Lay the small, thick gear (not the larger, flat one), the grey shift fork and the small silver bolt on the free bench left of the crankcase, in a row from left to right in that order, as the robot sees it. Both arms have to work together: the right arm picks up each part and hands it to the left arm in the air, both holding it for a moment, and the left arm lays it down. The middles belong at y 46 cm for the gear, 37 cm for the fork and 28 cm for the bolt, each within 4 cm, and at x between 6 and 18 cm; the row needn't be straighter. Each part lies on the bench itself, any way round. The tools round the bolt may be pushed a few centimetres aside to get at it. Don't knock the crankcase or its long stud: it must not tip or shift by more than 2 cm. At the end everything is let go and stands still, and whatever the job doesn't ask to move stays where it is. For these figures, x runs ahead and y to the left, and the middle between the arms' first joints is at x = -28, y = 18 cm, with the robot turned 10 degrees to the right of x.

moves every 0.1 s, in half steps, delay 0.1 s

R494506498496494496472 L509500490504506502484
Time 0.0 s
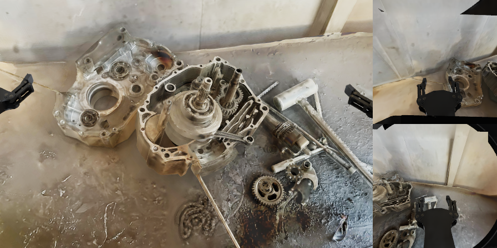C562 R585641350466527590593498536072e585667229 L418641355514525596599501485073e425662223

R488512497491488489472 L519500481508512502484
R476526493479478479482 L536500458514524505489
R467536490474468472500 L551500443520536507500
R463538490472464468500 L556506431523540511500
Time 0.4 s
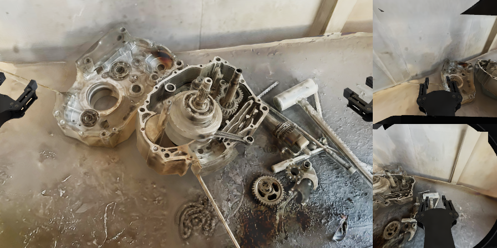C562 R581645349458540582588494548045e595664231 L424640350527517595596505472057e424662217

R463540490468462466500 L556508427523542511500
R463540490468462466500e627404555 L560508427524542509500
R466540492470462464500e613390562 L558506429524542509500
R469544490470462464500 L558508429524542509500
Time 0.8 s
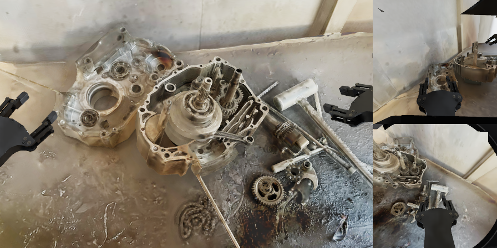C562 R572653346451565558569489571045e617649241 L438640335555503583581520445057e422660206

R465538488468462466500 L556506429524542509500
R465536484470464466500e533394590 L558506429524542509500
R467536482472464466500e521390589 L562504431526542509500e468478492
R471540450474468468500 L564504432526544509500e458470496
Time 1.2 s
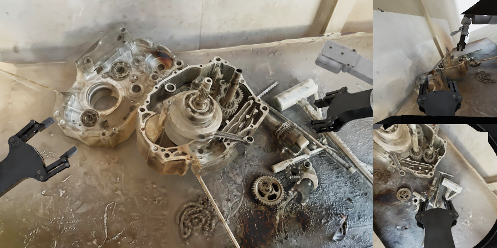C562 R564662342457586527545494589045e628630256 L451639320578493562560537429057e421659203

R474542424480472469500 L564512428523546513500
R479534413487484479500 L562508431523544511500
R487524417495494490500 L560500435524540509500e455466515
R495518442e524476473 L549500447520534507500e439448511
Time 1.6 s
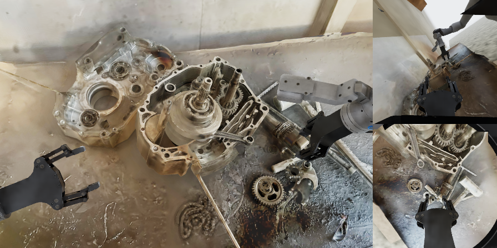C562 R559669328470595510530499595045e631618263 L464639305594491533532554423057e415655205

R498514458e517474483 L541508454514528509500
R505506482 L530506470510520507500
R500502492 L521502477508514504500e469468512
R500504498 L511500489504508502500e478476507
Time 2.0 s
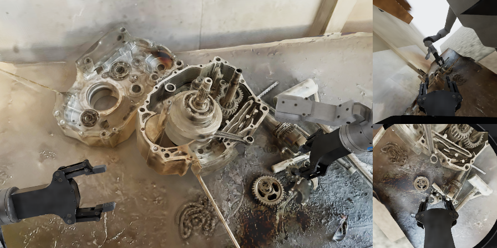C562 R558671321471595510530499595045e634614259 L471640297599492515516563424057e406648207

R502502498e502488504 L504502494
Re502488504
hold
hold
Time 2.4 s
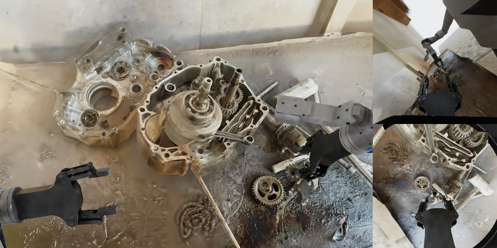C562 R558671321471595509530500595045e634613259 L472640296599493513514564425057e404645207

hold
R500506500498502496500
R500512500498506494500
R498510500
R498510500498504498500
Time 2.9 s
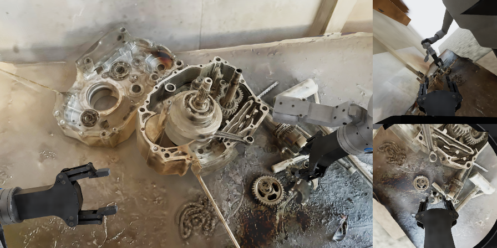C562 R559673321473596509532500595045e634613260 L472640296599493513514564425057e404645207

R498514498498506496500e497488510
R500516500498508494500e499480512
R504512500498508494500
R502510502498508494500
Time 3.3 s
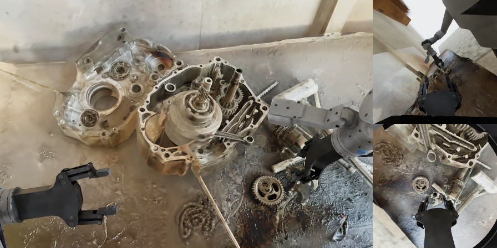C562 R558675321475597509536501593045e633611262 L472640296599493512514564425057e404645207

R506510504500508494500
R508508506500506494500
R504512502498506494500
R502512502500504496500
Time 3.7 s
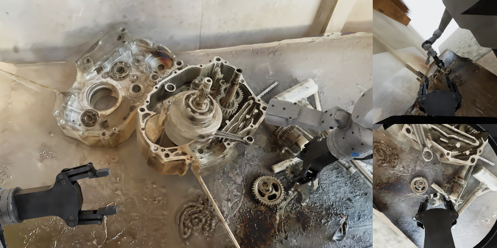C562 R558678321479597509541501591045e633603264 L472640296599493512514564425057e404645207

R502510502500502496500
R498512500
R498512500498502498500
R498512498
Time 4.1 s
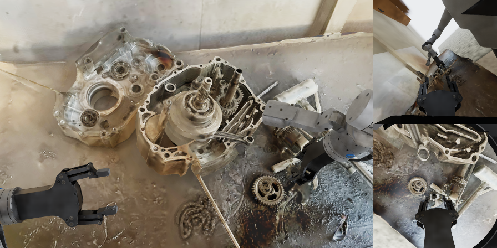C562 R559680321481598509543500590045e632601266 L472640296599493512514564425057e404645207

R500514498
R498514498
R498516496
R498516498e498486506
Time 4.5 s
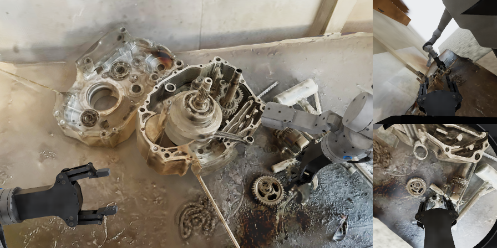C562 R559683321482598509544500590045e632601267 L472640296599493512514564425057e404645207

R498512498e498482508
R500502502502500498460
R498498502500500500460
R498500498500500500465
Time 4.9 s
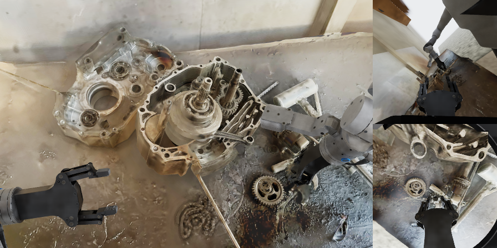C562 R559684321482598509544500590035e632600267 L472640296599493512514564425057e404645207

R500500500500500500465
R498500498500498500465
hold
hold
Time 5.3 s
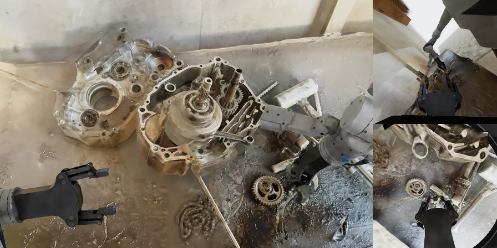C562 R559684321482598509544500590035e632600267 L472640296599493512514564425057e404645207

hold
hold
R498482500500500504490
R498466500502500508490
R492442502503502518490 Le476470503
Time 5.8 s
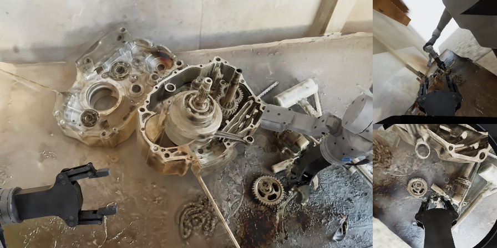C562 R558683321480598508543501590035e632599266 L472640296599493512514564425057e404645207

R484428499503504526490 Le470460504
R468426492502508538490
R453432485499510548490
R449442481495512554490 Le480470507
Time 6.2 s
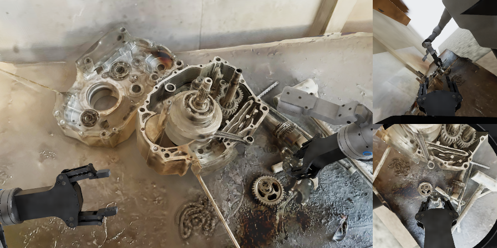C562 R553669319458590510545511589035e637597258 L472640296599493512514564424057e400640208

R449448479493512554490 Le473460509
R449450477493512552490
R445452475491512552490
R441454473487510553490 Le486474507
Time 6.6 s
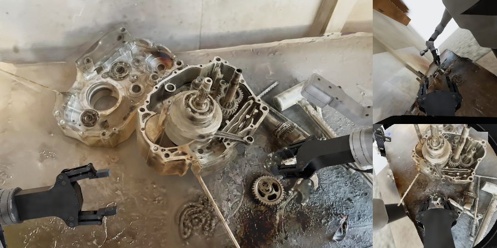C562 R541657315427568512543532584035e640597248 L472640296599493512514564424057e397635208

R440458471485508553490 Le483470509
R436460468481504553490 L514502501
R432462464479500551490 L530500504
R428466464477498551490 L560494505
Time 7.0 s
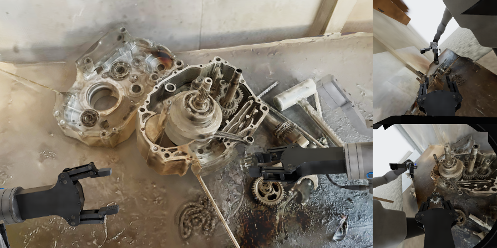C562 R527646310407536510530555578035e641598247 L473640297599493513514564425057e395632210

R426468464475496551490 L582492507e515526521
R424474466475494545490 L582488505e517528523
R424478470478494539490 L572490504
R427488476485496525490 L566490506
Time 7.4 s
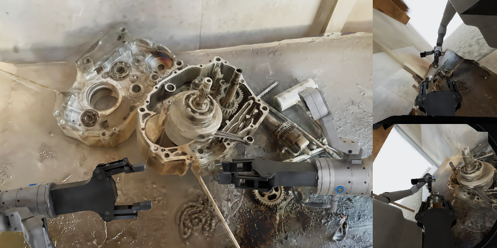C562 R512638303400503504505573569035e637604256 L487640299599494513514564424057e398637213

R429498480491498514490e472550538 L562490504
R447500487496500508490e479540523 L546490503
R465500490 L532492502
R484502497 L516496501500502500460
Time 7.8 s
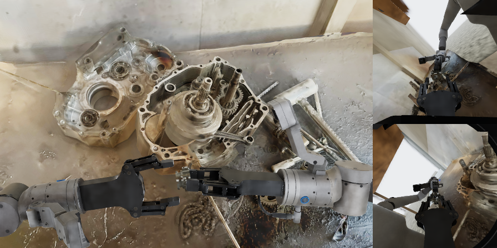C562 R500638300400494504498576564035e633611263 L498639300599493513514564424057e401642216

R494498500 L506496498500502500460
L502498500500500500460
L502500500500500500469
L502500498500500500469
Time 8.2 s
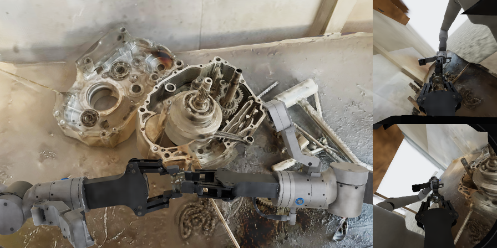C562 R499638300400494503497576564035e632612264 L499638300599493512514564424033e402643217

L502500498500500500469
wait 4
R500500500500500500515
R500500500500500500515
R500500500500500500513
hold
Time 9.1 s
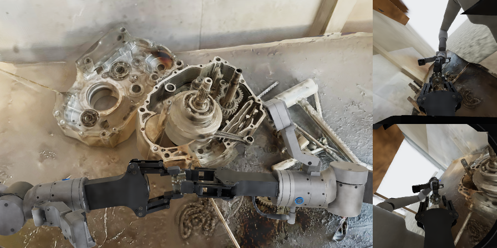C562 R499637300400493504497576564047e632612264 L499638299599493512513564424033e402643217

hold
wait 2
R516504499 L482502501
R532504498 L466504498
R560512503515496489500 L431516510495496518490
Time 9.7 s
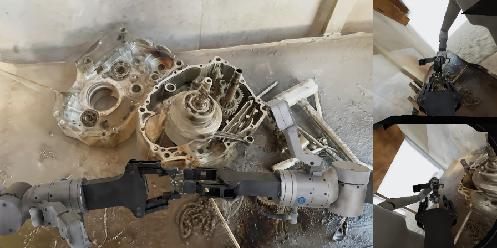C562 R501637300400493504497576564049e633611263 L497638299599492512514564424033e401642216

R580518511529492480500 L407524523490494535490
R571518524540490474500 L404528539487492547490
R551514527546490471500 L415526543487492551490
R540510528548488471500 L420526541487494553490
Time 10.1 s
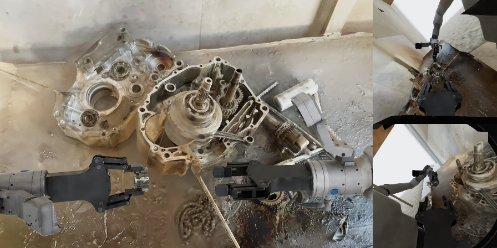C562 R514642302400508497502561579049e637605257 L481644303597519514501558419033e394631216

R540510528546488473500 L418526539487492553490
R538512528546488473500 L414528531489490553490e483448523
R539512526546488473500 L409532521489490551490e483446517
R539510526546488473500 L401540508489490553490
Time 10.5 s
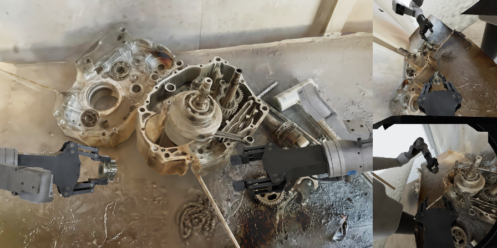C562 R521645306405530494503531595049e638602255 L464652309582555515485546413033e391622221

R541510526546490471500 L398540500489488553490
R541510526544488472500 L394542490489486551490
R539510522544486472500 L393546482491486552490
R539514522544482472500 L389550474491486552490
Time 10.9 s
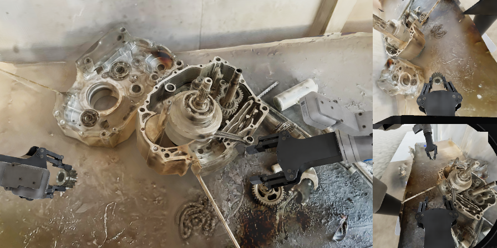C562 R530649311414551498498499600049e639599253 L443661309554583516478531408033e389614220

R539514520542478470500 L387550472489488551490
R541518520538476470500 L405554475487490549490
R541518518538472472500e498508504 L421556481485490547490
R541522516534470470500e495510510 L459552490484496537490
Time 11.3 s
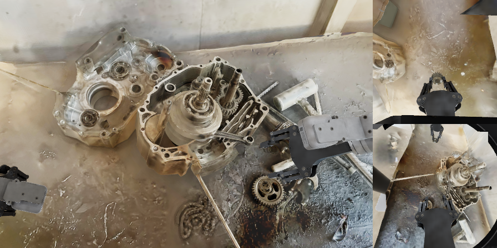C562 R538653315427568503478473594049e639598253 L422673303519598511478515404033e387605220

R541528512528468470500 L482550497482500531490
R542530508524464469500 L492536504489502519490
R541528510522462469500 L494524504493500510490
R542530508520462469500 L494518502
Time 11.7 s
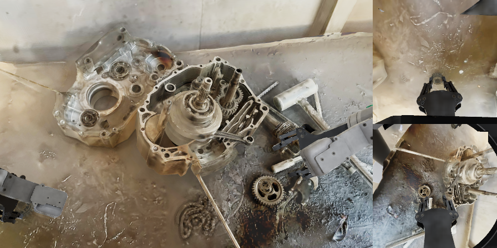C562 R547659317443582501449464578049e637600256 L419683302501600501477501403033e388601228

R542532506518460467500 L498518500
R542532506516460467500 L496512500500500500516e502486504
R540530508516460469500 L498504500500500500516e500482504
R542532506516460469500 L494498502500500502514
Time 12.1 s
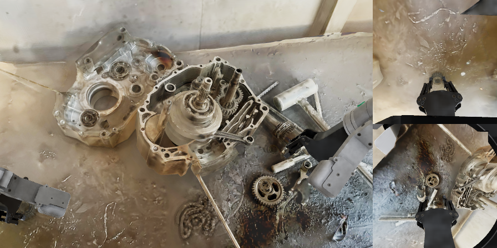C562 R556666318464593499421470554049e635600262 L419686302501600500478500403039e389600230

R542532504514462467500 L498498504
R534526504512468473500
R524522503511472479500e493482514
R518514501507482484500e495478510 L496498502
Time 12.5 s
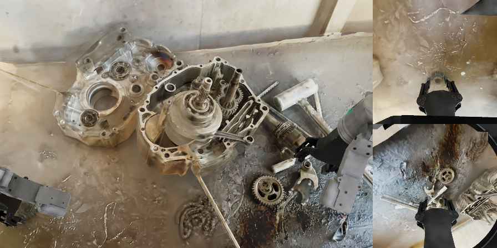C562 R564672319484599501406484530049e633600265 L419686302500600500477500403047e389599231

R512506501505488488500 L496498502e500482502
R508502504504494494500 Le500482502
L496498502
hold
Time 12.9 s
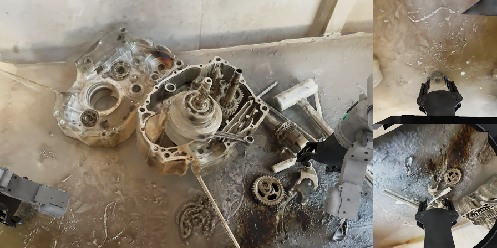C562 R566674319490599503403490523049e632598267 L418686302500600500478500403047e389597231

hold
hold
hold
hold
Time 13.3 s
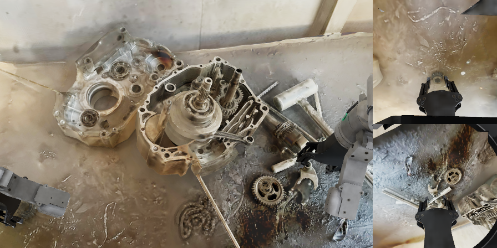C562 R566674319490599504403490522049e632598267 L418686302500600500478500403047e389597231

hold
R502512498498496494500 L500482500502500496500
R504526496495492488500 L500464500504500494500
R502540496495492486500 L508450502509500486500
R502546498497494490500e483492525 L516448505511500483500
R502542496496496494500e485486521 L514454505511500485500
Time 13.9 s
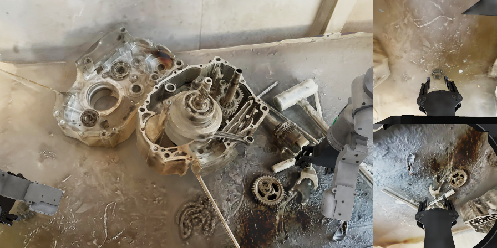C562 R567679319497600501402497518049e630599270 L419679302507600503478505403047e388596227

R504524500498498494500 L510468505509502490500
R500514502 L512478503507500488500
R500512502 L518482503507500486500
R500512500 L514484503507500488500
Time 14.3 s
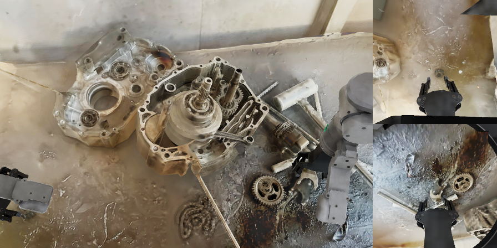C562 R567684319500600500401500516049e628597273 L422673303516598508479512403047e387597222

R500512498e494480508 L512486503507502490500
R500510498e493474510 L512486503505502490500
R502504502 L510490503502500492500
L506490504504500494500
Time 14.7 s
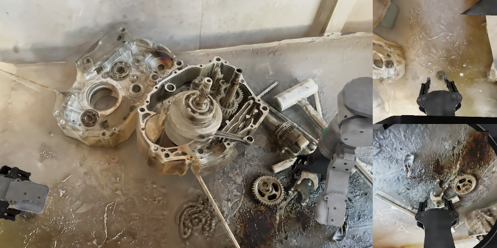C562 R567686319500600500401500516049e627595274 L425671303523597511479516403047e387597219

L508490502504500492500
L508490502504500492500
R498500500500500500460e496482506 L504494502
R498500500500500500460e496482504 L502496500
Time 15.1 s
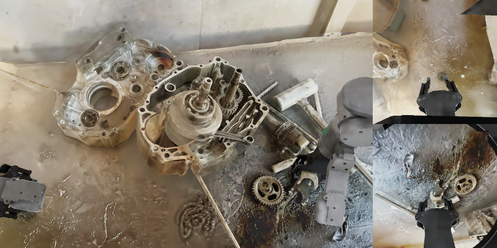C562 R567687319500600500401500516043e627594274 L426670304527595514481519404047e387597217

R502496502500500500463
R498498500500500500467
R500500500500500500467
R500500500500500500467
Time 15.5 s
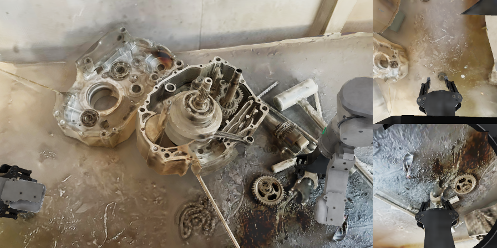C562 R567686319500600500401500516033e626592274 L426669304527595514481520404047e387597217

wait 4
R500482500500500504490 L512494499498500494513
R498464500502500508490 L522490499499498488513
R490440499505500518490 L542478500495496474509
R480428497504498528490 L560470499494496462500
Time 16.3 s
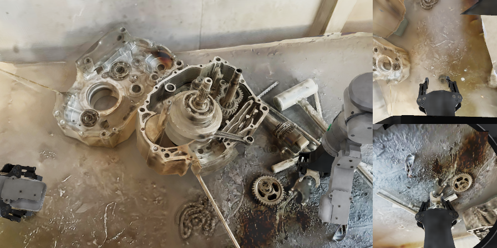C562 R567682318496600501401496516033e629591271 L431667303535593513483520404059e387597217

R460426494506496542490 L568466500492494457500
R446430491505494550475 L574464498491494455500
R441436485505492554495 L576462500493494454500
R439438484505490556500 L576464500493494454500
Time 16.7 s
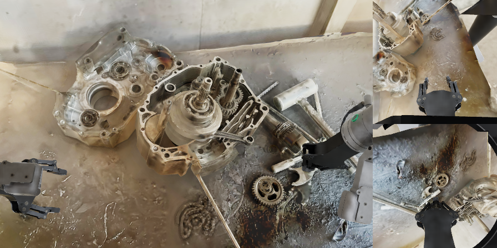C562 R557668316465594503407465511000e635591261 L446659303563577510493519402060e387597218

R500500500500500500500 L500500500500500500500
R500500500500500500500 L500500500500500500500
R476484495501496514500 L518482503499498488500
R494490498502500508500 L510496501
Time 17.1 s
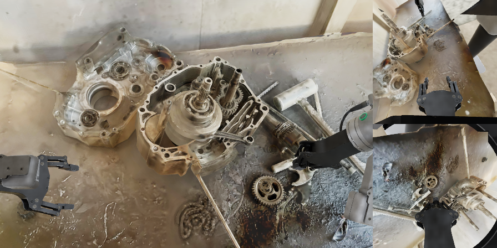C562 R552663315452587503413451508000e637592257 L452655303572569510496519402060e387598218

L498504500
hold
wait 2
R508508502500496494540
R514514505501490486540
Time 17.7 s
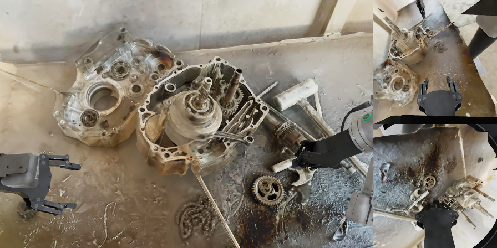C562 R552662315450587503413450507004e637592257 L453655303573568510497518402060e387598218

R522524507503482476540
R527530512504478470523
R531532512504478466510
R531532514504476466500
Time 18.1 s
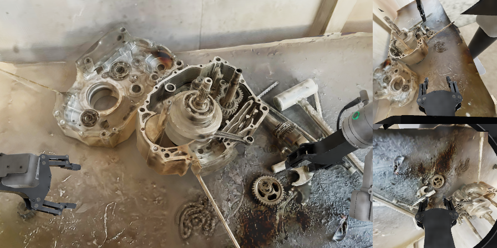C562 R557668317466594500406466495049e634591263 L453655303572568510497518402060e387598218

R531530512504476466500
R531532514504476466500
R527538512504478470500
R524540509503482476500
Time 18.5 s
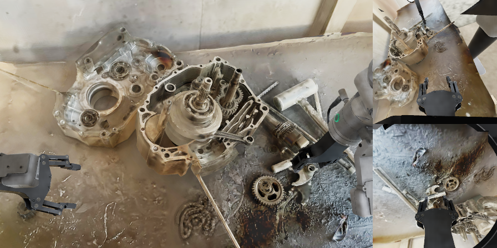C562 R563674320490599500403490479050e629590271 L453655303572568510497518402060e387598218

R516530501501490484500
R506526498498496492500
R502528500
R502528498
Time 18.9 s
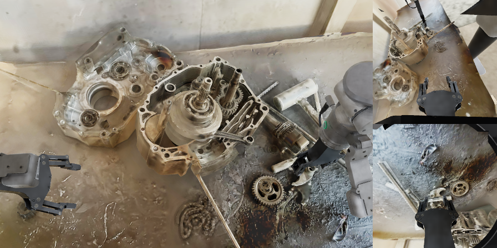C562 R566680321499600500404499472050e626590275 L453655303572568510497518402060e387598218

R504522498500498498500e494494506
R502518498e494492508
R502508502
R502510502
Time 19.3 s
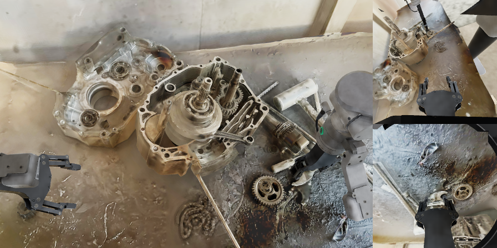C562 R566684320499600500404500472050e625590276 L453655303572568510497518402060e387598218

R502514500
R504518498
R500514498
R500508498498500500460
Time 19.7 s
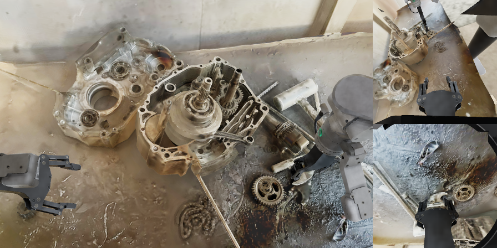C562 R566686321500600501404500471051e625591276 L453655303572568510497518402060e387598218

R502504498498500500460
R502502500500500498461
R502502498500500498462
R500502498500500500462
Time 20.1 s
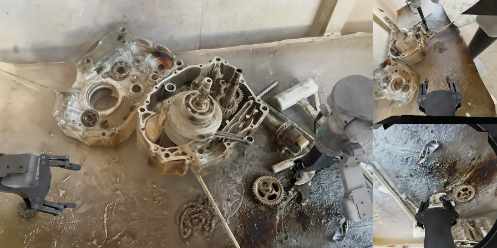C562 R566686321500600500404500472039e624591277 L453655303572568510497518402060e387598218

hold
hold
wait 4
R502484498500500502490 L506498498500500496500
R500466498502500506490 L512494499498498494500
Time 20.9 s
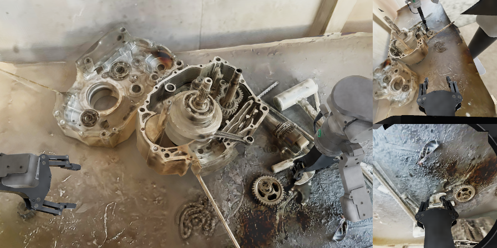C562 R566686320499600500404499472039e625591276 L453655303573568510497518402060e387598218

R490440501503500518490 L526486497497498486500
R480422501502502528490 L538480494497498478500
R460420496502504542490 L549478491496498472500
R442424491499506552490 L557474489494498468500
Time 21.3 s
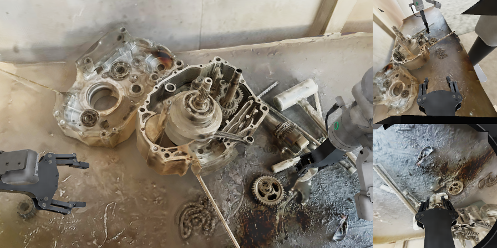C562 R563676319484599500405484472039e630590269 L459651303580558510501516401060e387598218

R441432487499506556490 L561472489494496466500
R439436484499506556490 L561472487494496466500
R439440481495504556490 L561472485492498465500
R435442480493504556490 L561472487492498465500
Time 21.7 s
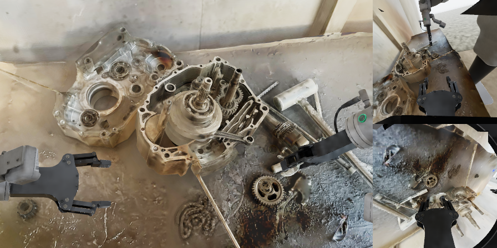C562 R549662315446584500418447476039e637593258 L471645301592537511507511401060e387599219

R433446478491504554490 L563474488494498466500
R431448476491504554490 L561474487494498468500
R425452472489502555490 L559476489494498472500
R423458472485500553490 L555478491493498474500
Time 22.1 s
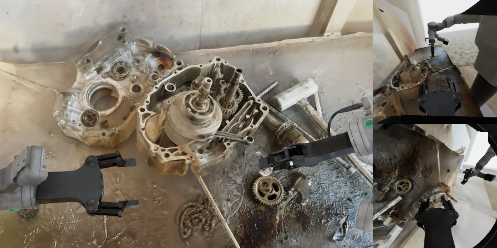C562 R534650310417555497446418483039e638595254 L483639300598515512511505401060e387601222

R420464467481496553490 L551484491495500480500
R416466465481494553490 L546488493497500484500
R416474467481496545490e478544543 L546492497499500490500
R416476469482496541490e471552546 L544496499
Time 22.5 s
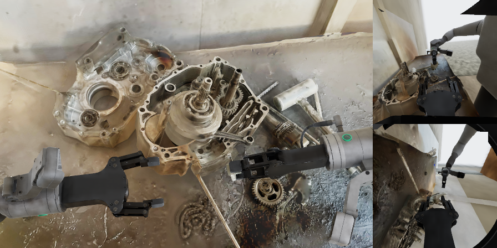C562 R518641304402519490482402493039e636599260 L492636299599502513513501401060e388602226

R419480475486496529490 L540496500
R425492482493498516490 L536498502e505514518
R444494491498498506490 L526498499e503514512
R462494494 L516496499
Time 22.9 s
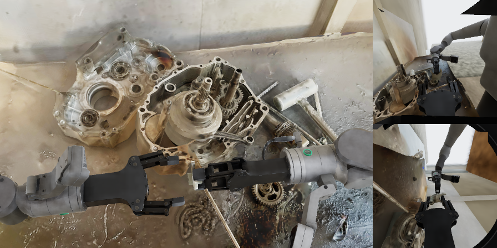C562 R503639300401501488499400500039e631607268 L500636299599501513513500401060e389604231

R482494501 L508498500
R494494504 L504498500
R498494504
R498494504
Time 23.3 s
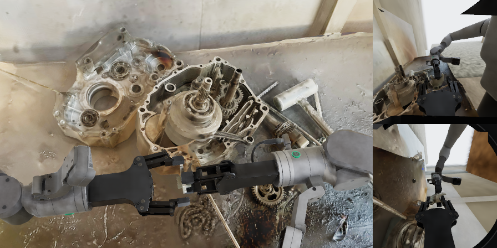C562 R499639299401501487499400501039e629608270 L501635299599501513513500401060e389604231

R498494504
R498494504
R498494504
R500496504
R500498502
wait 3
L500498498498500498486
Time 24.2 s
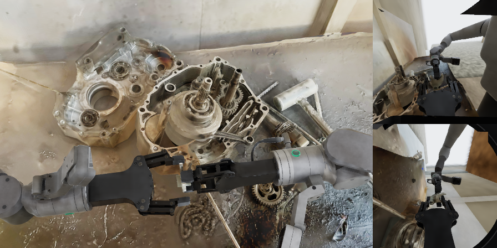C562 R499638299401501487499400500039e629608270 L501635299599501513513500401060e389604231

L502496496498500498486
L502498496500500500460
L500498498500500500460
L498498500500500500464
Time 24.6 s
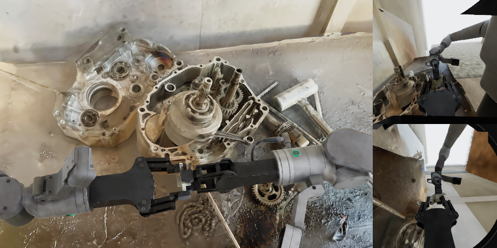C562 R499638299401501487499400500039e629608270 L502635299599500513513500401035e389604231

L500500500500500500468
L500500500500500500468
L500500500500500500468
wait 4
R500500500500500500515
R500500500500500500515
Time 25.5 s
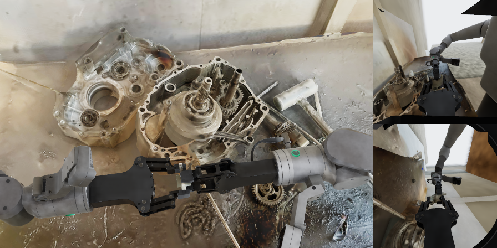C562 R499638299401501487499400500039e629608270 L502635299599500513513500401034e389604231

R500500500500500500513
hold
hold
hold
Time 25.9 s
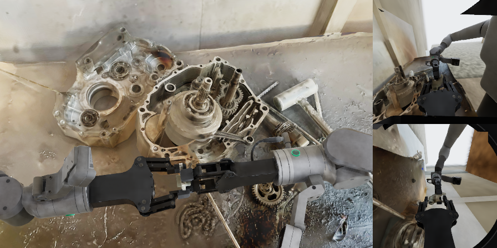C562 R499638299401500487499400500052e629607270 L502635299599500513513500401034e389604231

hold
R518500503 L482500499
R536500506 L466500496
R577514520493506490476 L435514510505500518490
R606522532485510481476 L417528521510502537490
R620532547478516471484 L418532539515500547490
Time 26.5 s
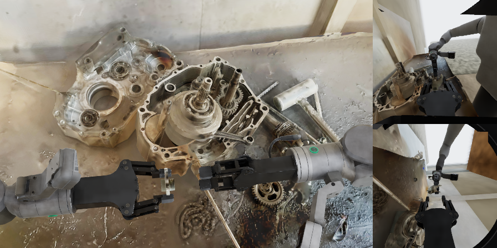C562 R509639301401504489496400505037e633605265 L493638298599509511510502401034e388603227

R619540555470518464500 L431532544517502551490
R619540557468518460500 L440532541517504551490
R621540557470520460500 L440532537517504551490
R619540557470520460500 L438536527515506551490
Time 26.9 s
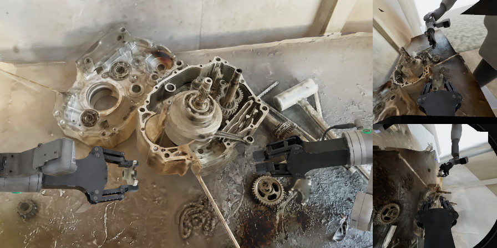C562 R533647312404528497473408529028e638599254 L479647305589544511504516401034e388599226

R617544559468522460500 L439538523513508551490
R613546561468522460500e500504500 L437542514511508551490
R613550562468526460500e495508510 L435544508511510551490
R605556560468528462500 L434548496509512551490
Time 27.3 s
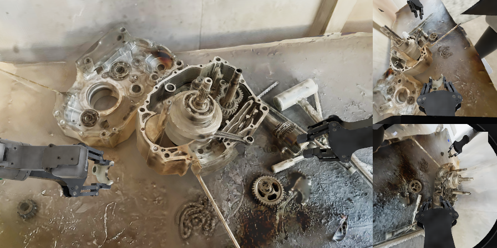C562 R557657324416555502455429554028e639597253 L465657309567573512491524403034e388597228

R599560558468528462500 L434552490507514552490
R595558559470528462500 L435554486505514552490e502504508
R593558559470528462500 L435554484505514550490e502504508
R579550553474524468500 L445560483499512548490
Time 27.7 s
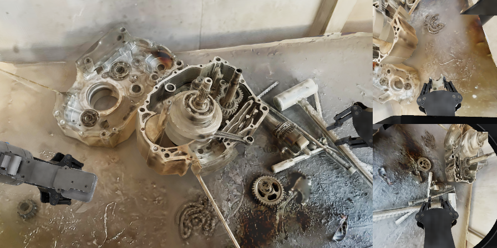C562 R578669336435576502453458577028e636598259 L450668307535593512472522406034e389596230

R566542544480520473500 L453566483493512548490
R544530529485514481500 L477562489488508537490
R529520518491508487500 L494558492482504527490
R514512507496504494500 L498546496487502517490
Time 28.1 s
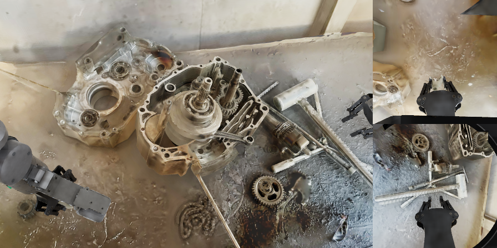C562 R589676343448586499458476588028e631599268 L442680305506600505462507408034e391596238

R506506502 L498534498492500508490
R502504498 L498524498e511480521
R502504498 L498520500e509476517
R502504498 L492508504500500504516
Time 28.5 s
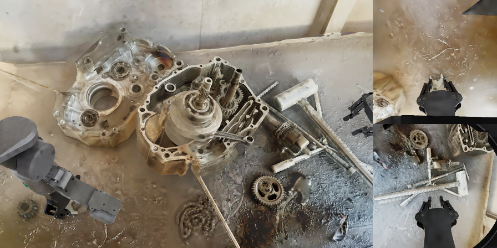C562 R590677344449586499459477589028e630599269 L442687304501600500461500408034e394595245

R502504498e498490504 L496502502500500502516
R502504496e498490504 L500500502500500500514
R502500498
hold
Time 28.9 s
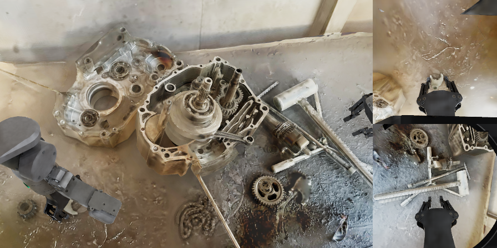C562 R591677344450587499459478589028e630598269 L442687305500600500461500408048e394593246

hold
hold
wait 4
R496500500502492498477
R494500500502486496477
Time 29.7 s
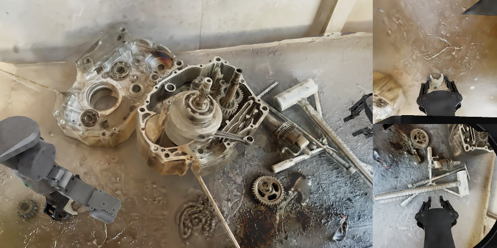C562 R590677344450587499458477588023e630598270 L441687305500600500461500408048e394593246

R490502499507470490487
R488502501511458487500
R482502501513452487505
R482502501515452487500
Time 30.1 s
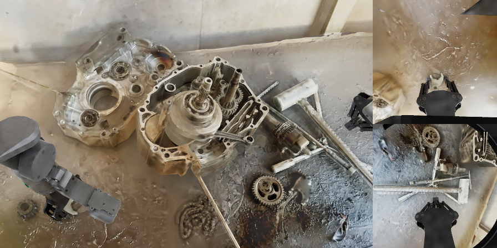C562 R588677344457590492437476574001e627597274 L441687305500600500461500408048e394593246

R482500501515450487500e476478527
R478498501513450487500e474476527
R482500503513450485500
R480500503513450485500
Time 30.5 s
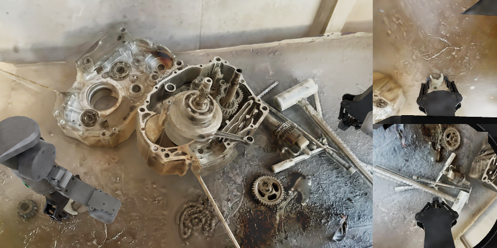C562 R585678344470595488413478545001e623594278 L441687305500600500461500408048e394593246

R478500501513450487500
R476498503515448489500
R476500501515448487500
R474502499513450487500
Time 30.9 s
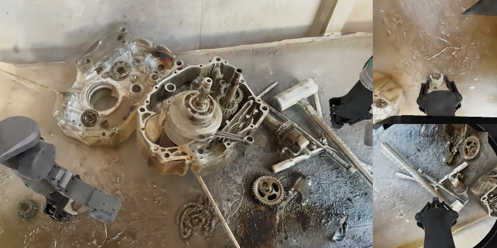C562 R582678344484598490401485508001e620593281 L441687305500600500461500408048e394593246

R474502499513450489500
R476502499513450489500
R486496499513448483500e471432512
R486496499513450485500
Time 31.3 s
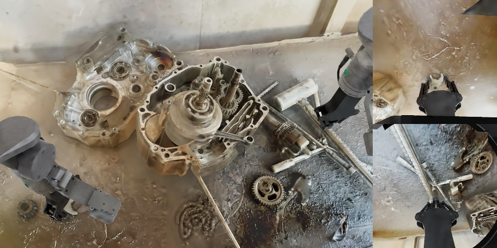C562 R577679344496600495404494472001e616587284 L441687305500600500461500408048e394593246

R486504499511460489500
R486510497506468492500
R490518497504482496500e488488507
R494524496e484484507
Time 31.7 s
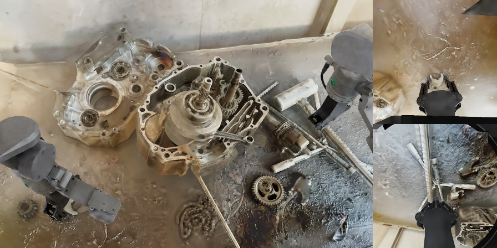C562 R575680345503600502415504448001e614583285 L441687305500600500461500408048e394593246

R502514500
hold
hold
hold
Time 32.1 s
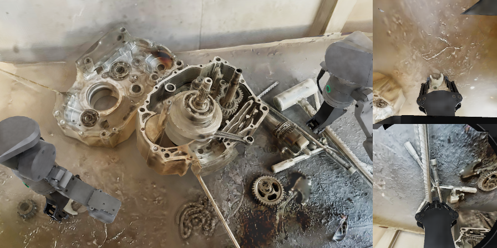C562 R575682344504600503415505447001e612582285 L441687305500600500461500408048e394593246

R500504502
R502510502
R502512500
R502514500e488492507
R502514500e488492507
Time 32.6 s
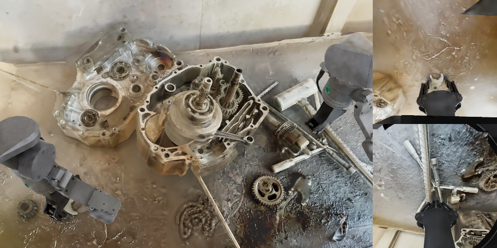C562 R574684344503600503415504447001e612582286 L441687305500600500461500408048e394593246

R504510502
R502512502
R502516500
R502512498
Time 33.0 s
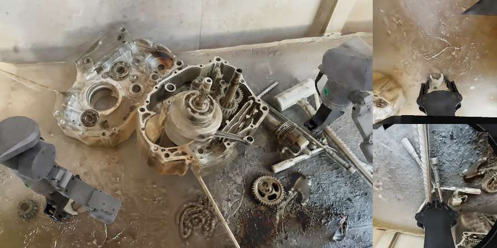C562 R575686345504600503415505447001e611581287 L441687305500600500461500408048e394593246

R502510498
R500510500
R500512500
R502512498
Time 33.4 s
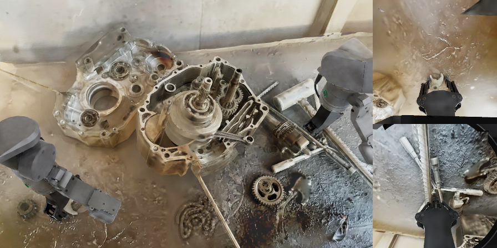C562 R575687345504600503415505447001e610582287 L441687305500600500461500408048e394593246

R502512498
R500500500
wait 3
R502496500500500500508
R504490500498500498508
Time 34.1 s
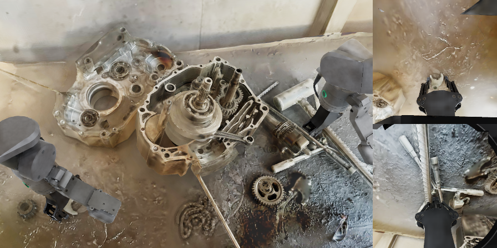C562 R575688345504600503415505447002e610582287 L441687305500600500461500408048e394593246

R506490502500500498515
R506492504500500500511
R510494505500500500514
R514496505502502500509
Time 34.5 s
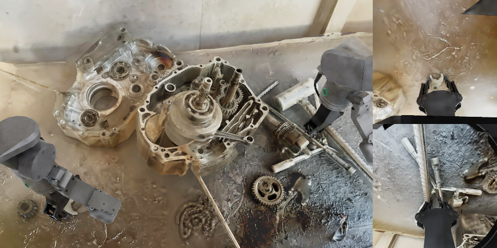C562 R575686345504600502416504446018e610582287 L441687305500600500461500408048e394593246

R514498503502502500506
R510498499
R509500490502500498495
R511500487502500498494
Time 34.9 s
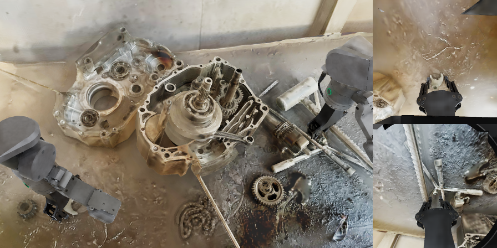C562 R577686345504600502415505447025e611581286 L441687305500600500461500408048e394593246

R509502486
R505502488
R505502488
R505500486
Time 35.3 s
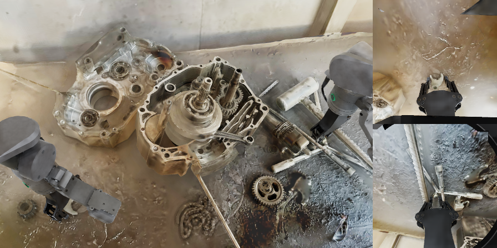C562 R578686342505600503416506447020e614581284 L441687305500600500461500408048e394593246

R505500488
R502500494
hold
hold
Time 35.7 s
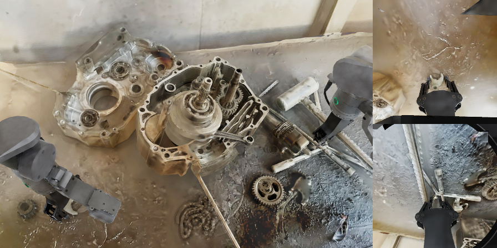C562 R579686341505600503415506447020e615581283 L441687305500600500461500408048e394593246

hold
R500502500
R500506500
R500508500
R500510498
R500508500
R500508500
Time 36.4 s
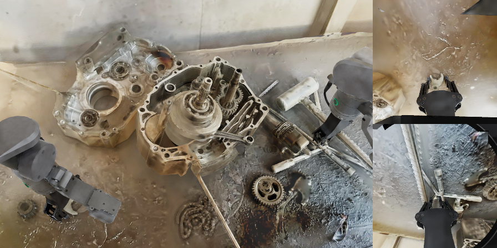C562 R579687341504600503415505447020e615581283 L441687305500600500461500408048e394593246

R500500500
hold
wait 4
R500500500500500500480
R500500500500500500480
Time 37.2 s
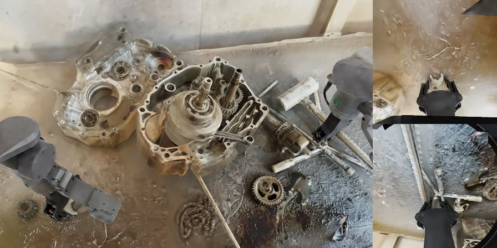C562 R579687341504600503415505447015e615581283 L441687305500600500461500408048e394593246

R500500500500500500491
R500500500500500500491
R500500500500500500491
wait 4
R500490500
R500482500500500502491
R498472502498500504491
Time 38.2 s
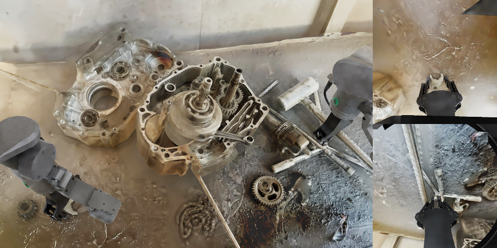C562 R579686340504600503415505447010e615581283 L441687305500600500461500408048e394593246

R498466502498500506491
R500468506
R502476506
R500488502
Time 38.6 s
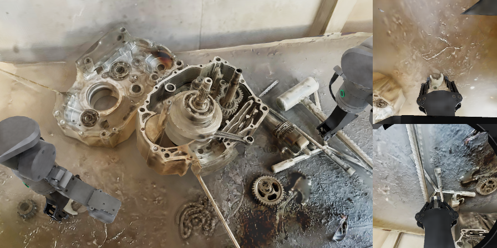C562 R579681340502600501415502447010e616579282 L441687305500600500461500408048e394593246

R498494502
hold
hold
R498480502500500506491 L500484500502500498500
R498464500499500510491 L500468500504500494500
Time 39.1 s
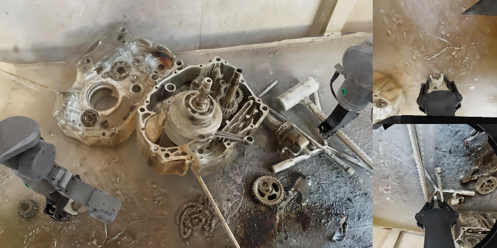C562 R579680340501600501415502447010e617579281 L441687305501600500461500408048e394593245

R486446493499506520491 L514436501511506481471
R473436484496510530491 L528414500518510469471e473488418
R454440471494516542491 L538420500526514459481
R440450461491520550491 L544438497528518458500
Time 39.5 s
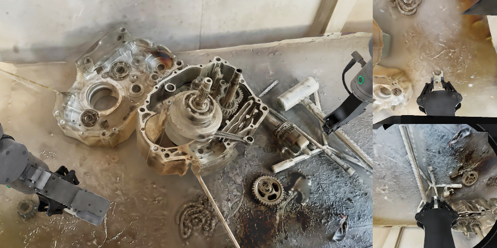C562 R575669337484599498414486451010e622578275 L446675304518598508457515411022e390592234

R436454454491520552491 L549452491526518457500
R436454454491520552491 L550452493527518455500
R434454454489520551491 L549454491525518455500
R432456454487520551491 L547456491524518457500
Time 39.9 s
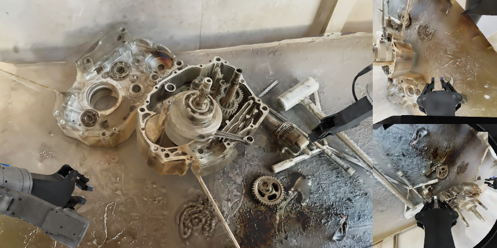C562 R561660328450586496420451466010e631581265 L456664303549584521455546423020e387596218

R429458452483518549491 L549458491524518457500
R427462450479516549491 L549460489524518457500
R421466449477514549491 L545462489524518457500
R417468449473512549491 L545462489522518457500
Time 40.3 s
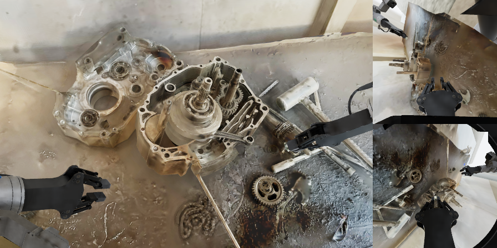C562 R546650319422562495440422483010e636586258 L467654302576559526464572441020e387599211

R411470451469508546491 L545464489522518457500
R409474451467506544491 L547464489522520457500
R405476451467502544491e486528533 L547464489522520457500
R403478450465500544491e480536543 L547466489520520459500
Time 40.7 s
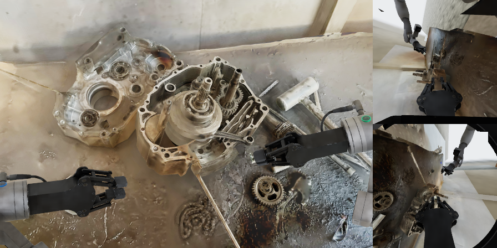C562 R527642310405530491470405504010e635589261 L477644300594527522483590461020e387599215

R406480457468500538491 L551472491516516465500
R412484459472500530491 L554478495514514471500
R422490469483500519491 L558486501509508484500
R427498478491500510491 L562496506504504494500e508520537
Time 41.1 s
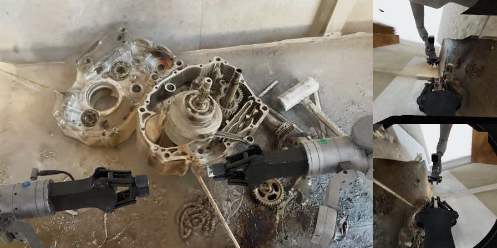C562 R509638302401503488494403523010e630595270 L488638298599502514502596473020e388601226

R447498487 L548496501e507518522
R465498490 L534498500
R484500497e496512506 L516498501
R494500498e500512500 L506498498
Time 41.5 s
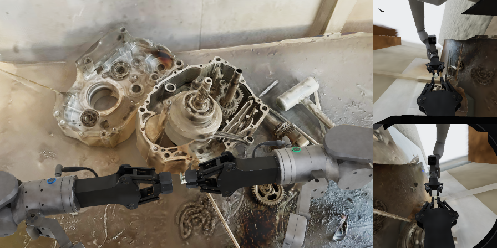C562 R499637300401500488497403525010e626596275 L496638299599500512503597474020e389603231

hold
hold
hold
L506496500
L512494503
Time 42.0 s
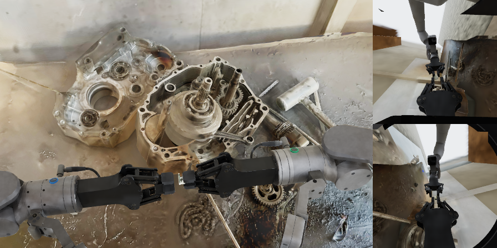C562 R499637300401500488497403525010e626597275 L497638299599500512503597474020e389603232

L510494503
L508496500
L508498500
L510498501
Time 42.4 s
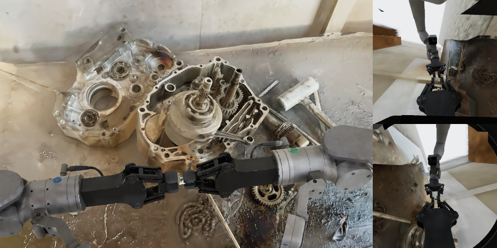C562 R499637300401500488497403525010e626597275 L498638299599500512503597474020e389603232

L510498501
L510498501
L510498503
L512498501
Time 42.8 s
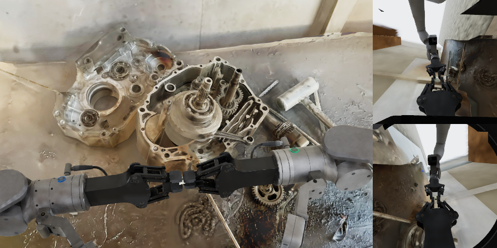C562 R499637300401500488497403525010e626597275 L500638300599500512503597474020e390603233

L500500500
R496500496 L500500500
R496500496
R498500498
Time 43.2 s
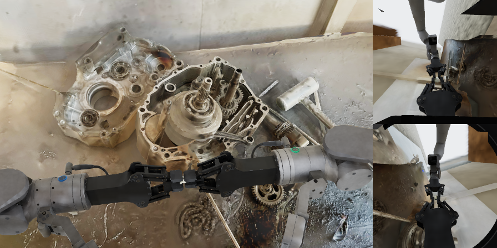C562 R499638300401500489497403526010e626597275 L500638300599500512503597474019e390603234

L502498500500498500481
L502498500500498500481
L502500500500500500490
L500500500500500500491
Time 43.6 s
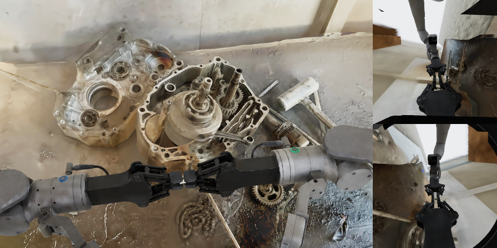C562 R499638300401500489497403526010e626597275 L500638300599500513503597474011e390603234

L500500500500500500491
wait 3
R498498498500498500514
R498498498500498500507
hold
R498496498
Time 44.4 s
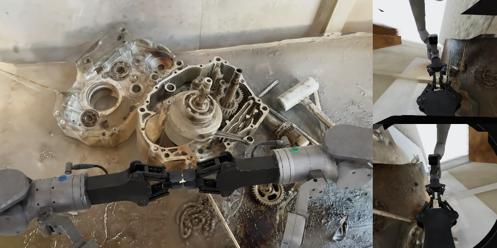C562 R499638300401500488497403526016e626597275 L500637300599500513504597475011e390603233

R498496498
R498498498
R514496499 L486502497
R532496502 L470502494
R559500511502502500540 L438512506491496518491
R575504514502502500540 L417524515482492533491
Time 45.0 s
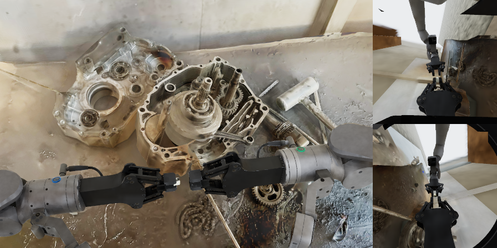C562 R503637299401499487497403526021e628597273 L496638299599503512501596473011e389603231

R599504520500502500540 L423526524482490541491
R615502521500502498525 L438528527479490545491
R605504522500504498514e533506440 L446530527479488547491
R587502519502504500505e525508451 L448530525479488547491
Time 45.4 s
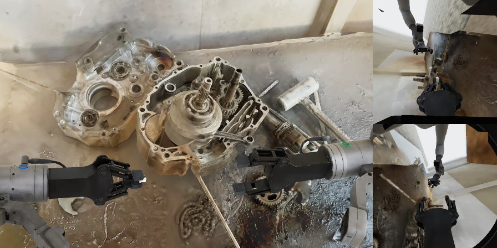C562 R523637302401499486497403526069e634597263 L482645304592535516475587457011e388598224

R559502513 L455534517479486547491
R539504512 L459536516481486547491
R520502505 L465540510481484547491
R510502505 L469544508483482547491
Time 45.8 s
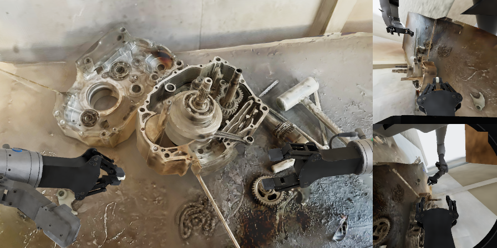C562 R533637304401499487498403525071e637598257 L472654307573567517454566440011e388595225

R504502502 L474548503485482547491e506498534
R504502502 L476552501485482547491e509498545
L482554497483482545491
L480556495485482545491
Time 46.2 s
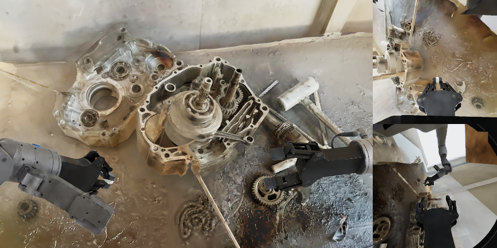C562 R533637304401499488498403525071e637598257 L465665309542589517445540426011e390593234

L480562493483484545491
L484566493479486545491
L490562497480494537491
L496556498480498527491
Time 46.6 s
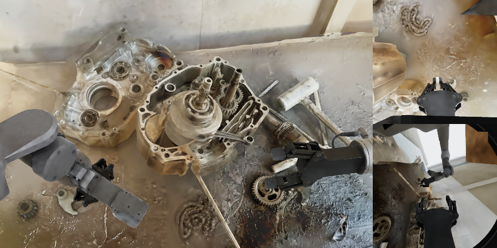C562 R534637304401499488498403525071e637598257 L461677308511599508446513417011e397590249

L496544498487498515491
L498534498494500508491e528480532
Re498488504 L496524498e519476519
Re498488504 L492516502
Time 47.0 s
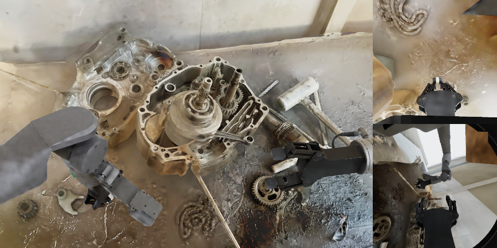C562 R534637304401499488498403525071e637597257 L462685307502600500446501416011e404588259

L494510502
L496504500
hold
hold
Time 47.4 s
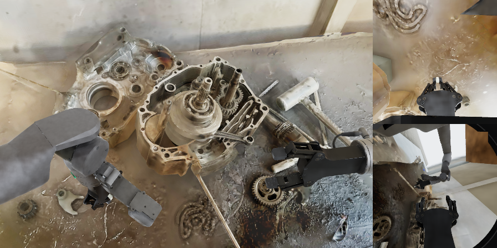C562 R534637304401499488498403525071e637596257 L461686308501600500446501416011e405587260

L498502500500500502516
L498502500500500502516
L498502500500500500513
hold
hold
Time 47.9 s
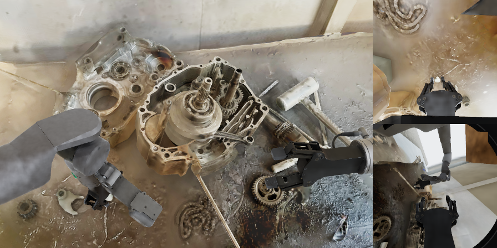C562 R534637304401499488498403525071e637596257 L461686308500600500445500416025e405587260

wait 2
L500486500
L500472500500500496500
L500448500505494488540
L496432502509488482540
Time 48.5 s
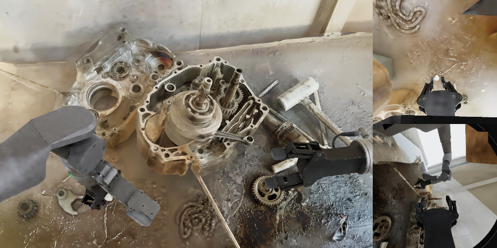C562 R534637304401499488498403525071e637596257 L461683307502600500446502416031e403586258

L490432501512480473535e454486421
L484440499512472467516e449498407
L476448495510466467506
L478452493510466465500
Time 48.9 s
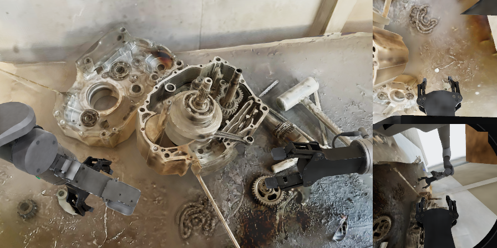C562 R534637304401499488498403525071e637596257 L458671307521597509462517409072e394586242

L480454497510466465500
L480454497510466465500
L484460497510472471500
L486466499509478476500
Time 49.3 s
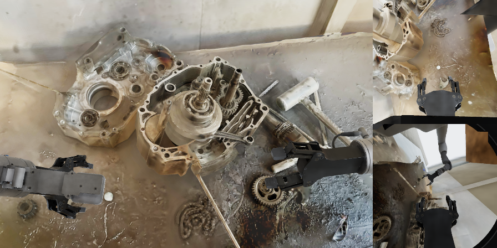C562 R534637304401499488498403525071e637596257 L454663306541589522491528404072e388592223

L492476500505486484500
L496484500503492490500
L500490500
L502494500
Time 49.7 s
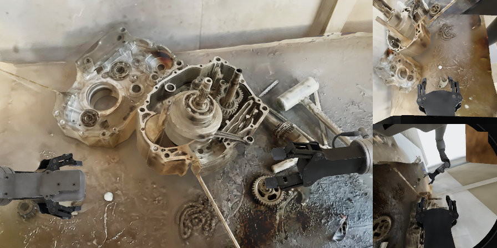C562 R534637304401499488498403525071e637596257 L452660305547583529503531405072e387596214

L502494502
L502494502
L502496502
L502496502
L502496502
L502496502
L502496502
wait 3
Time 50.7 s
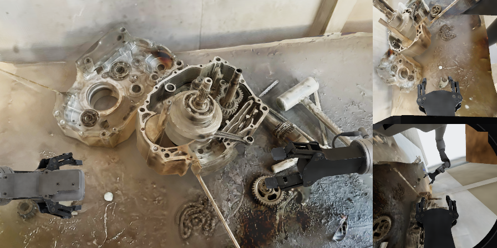C562 R534637304401499488498403525071e637596257 L453659305548583529503531405072e387596214

hold
hold
hold
hold
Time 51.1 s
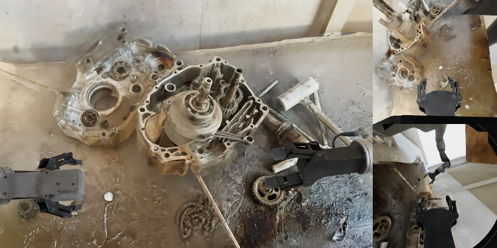C562 R534637304401499488498403525071e637596257 L453659306548583529503531405072e387596214

hold
hold
hold
hold
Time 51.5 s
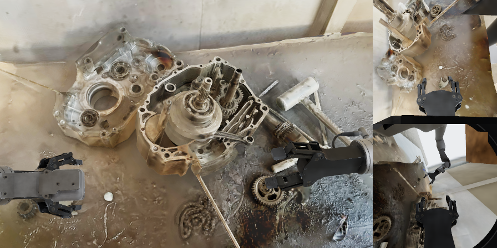C562 R534637304401499488498403525071e637596257 L453659306548583529503531405072e387596214

hold
hold
hold
hold
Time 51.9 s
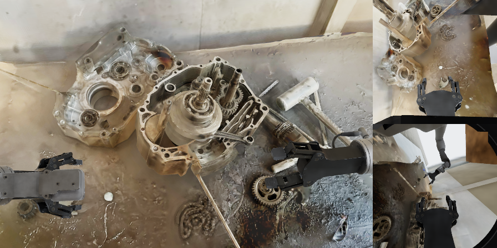C562 R534637304401499488498403525071e637596257 L453659306548583529503531405072e387596214

done
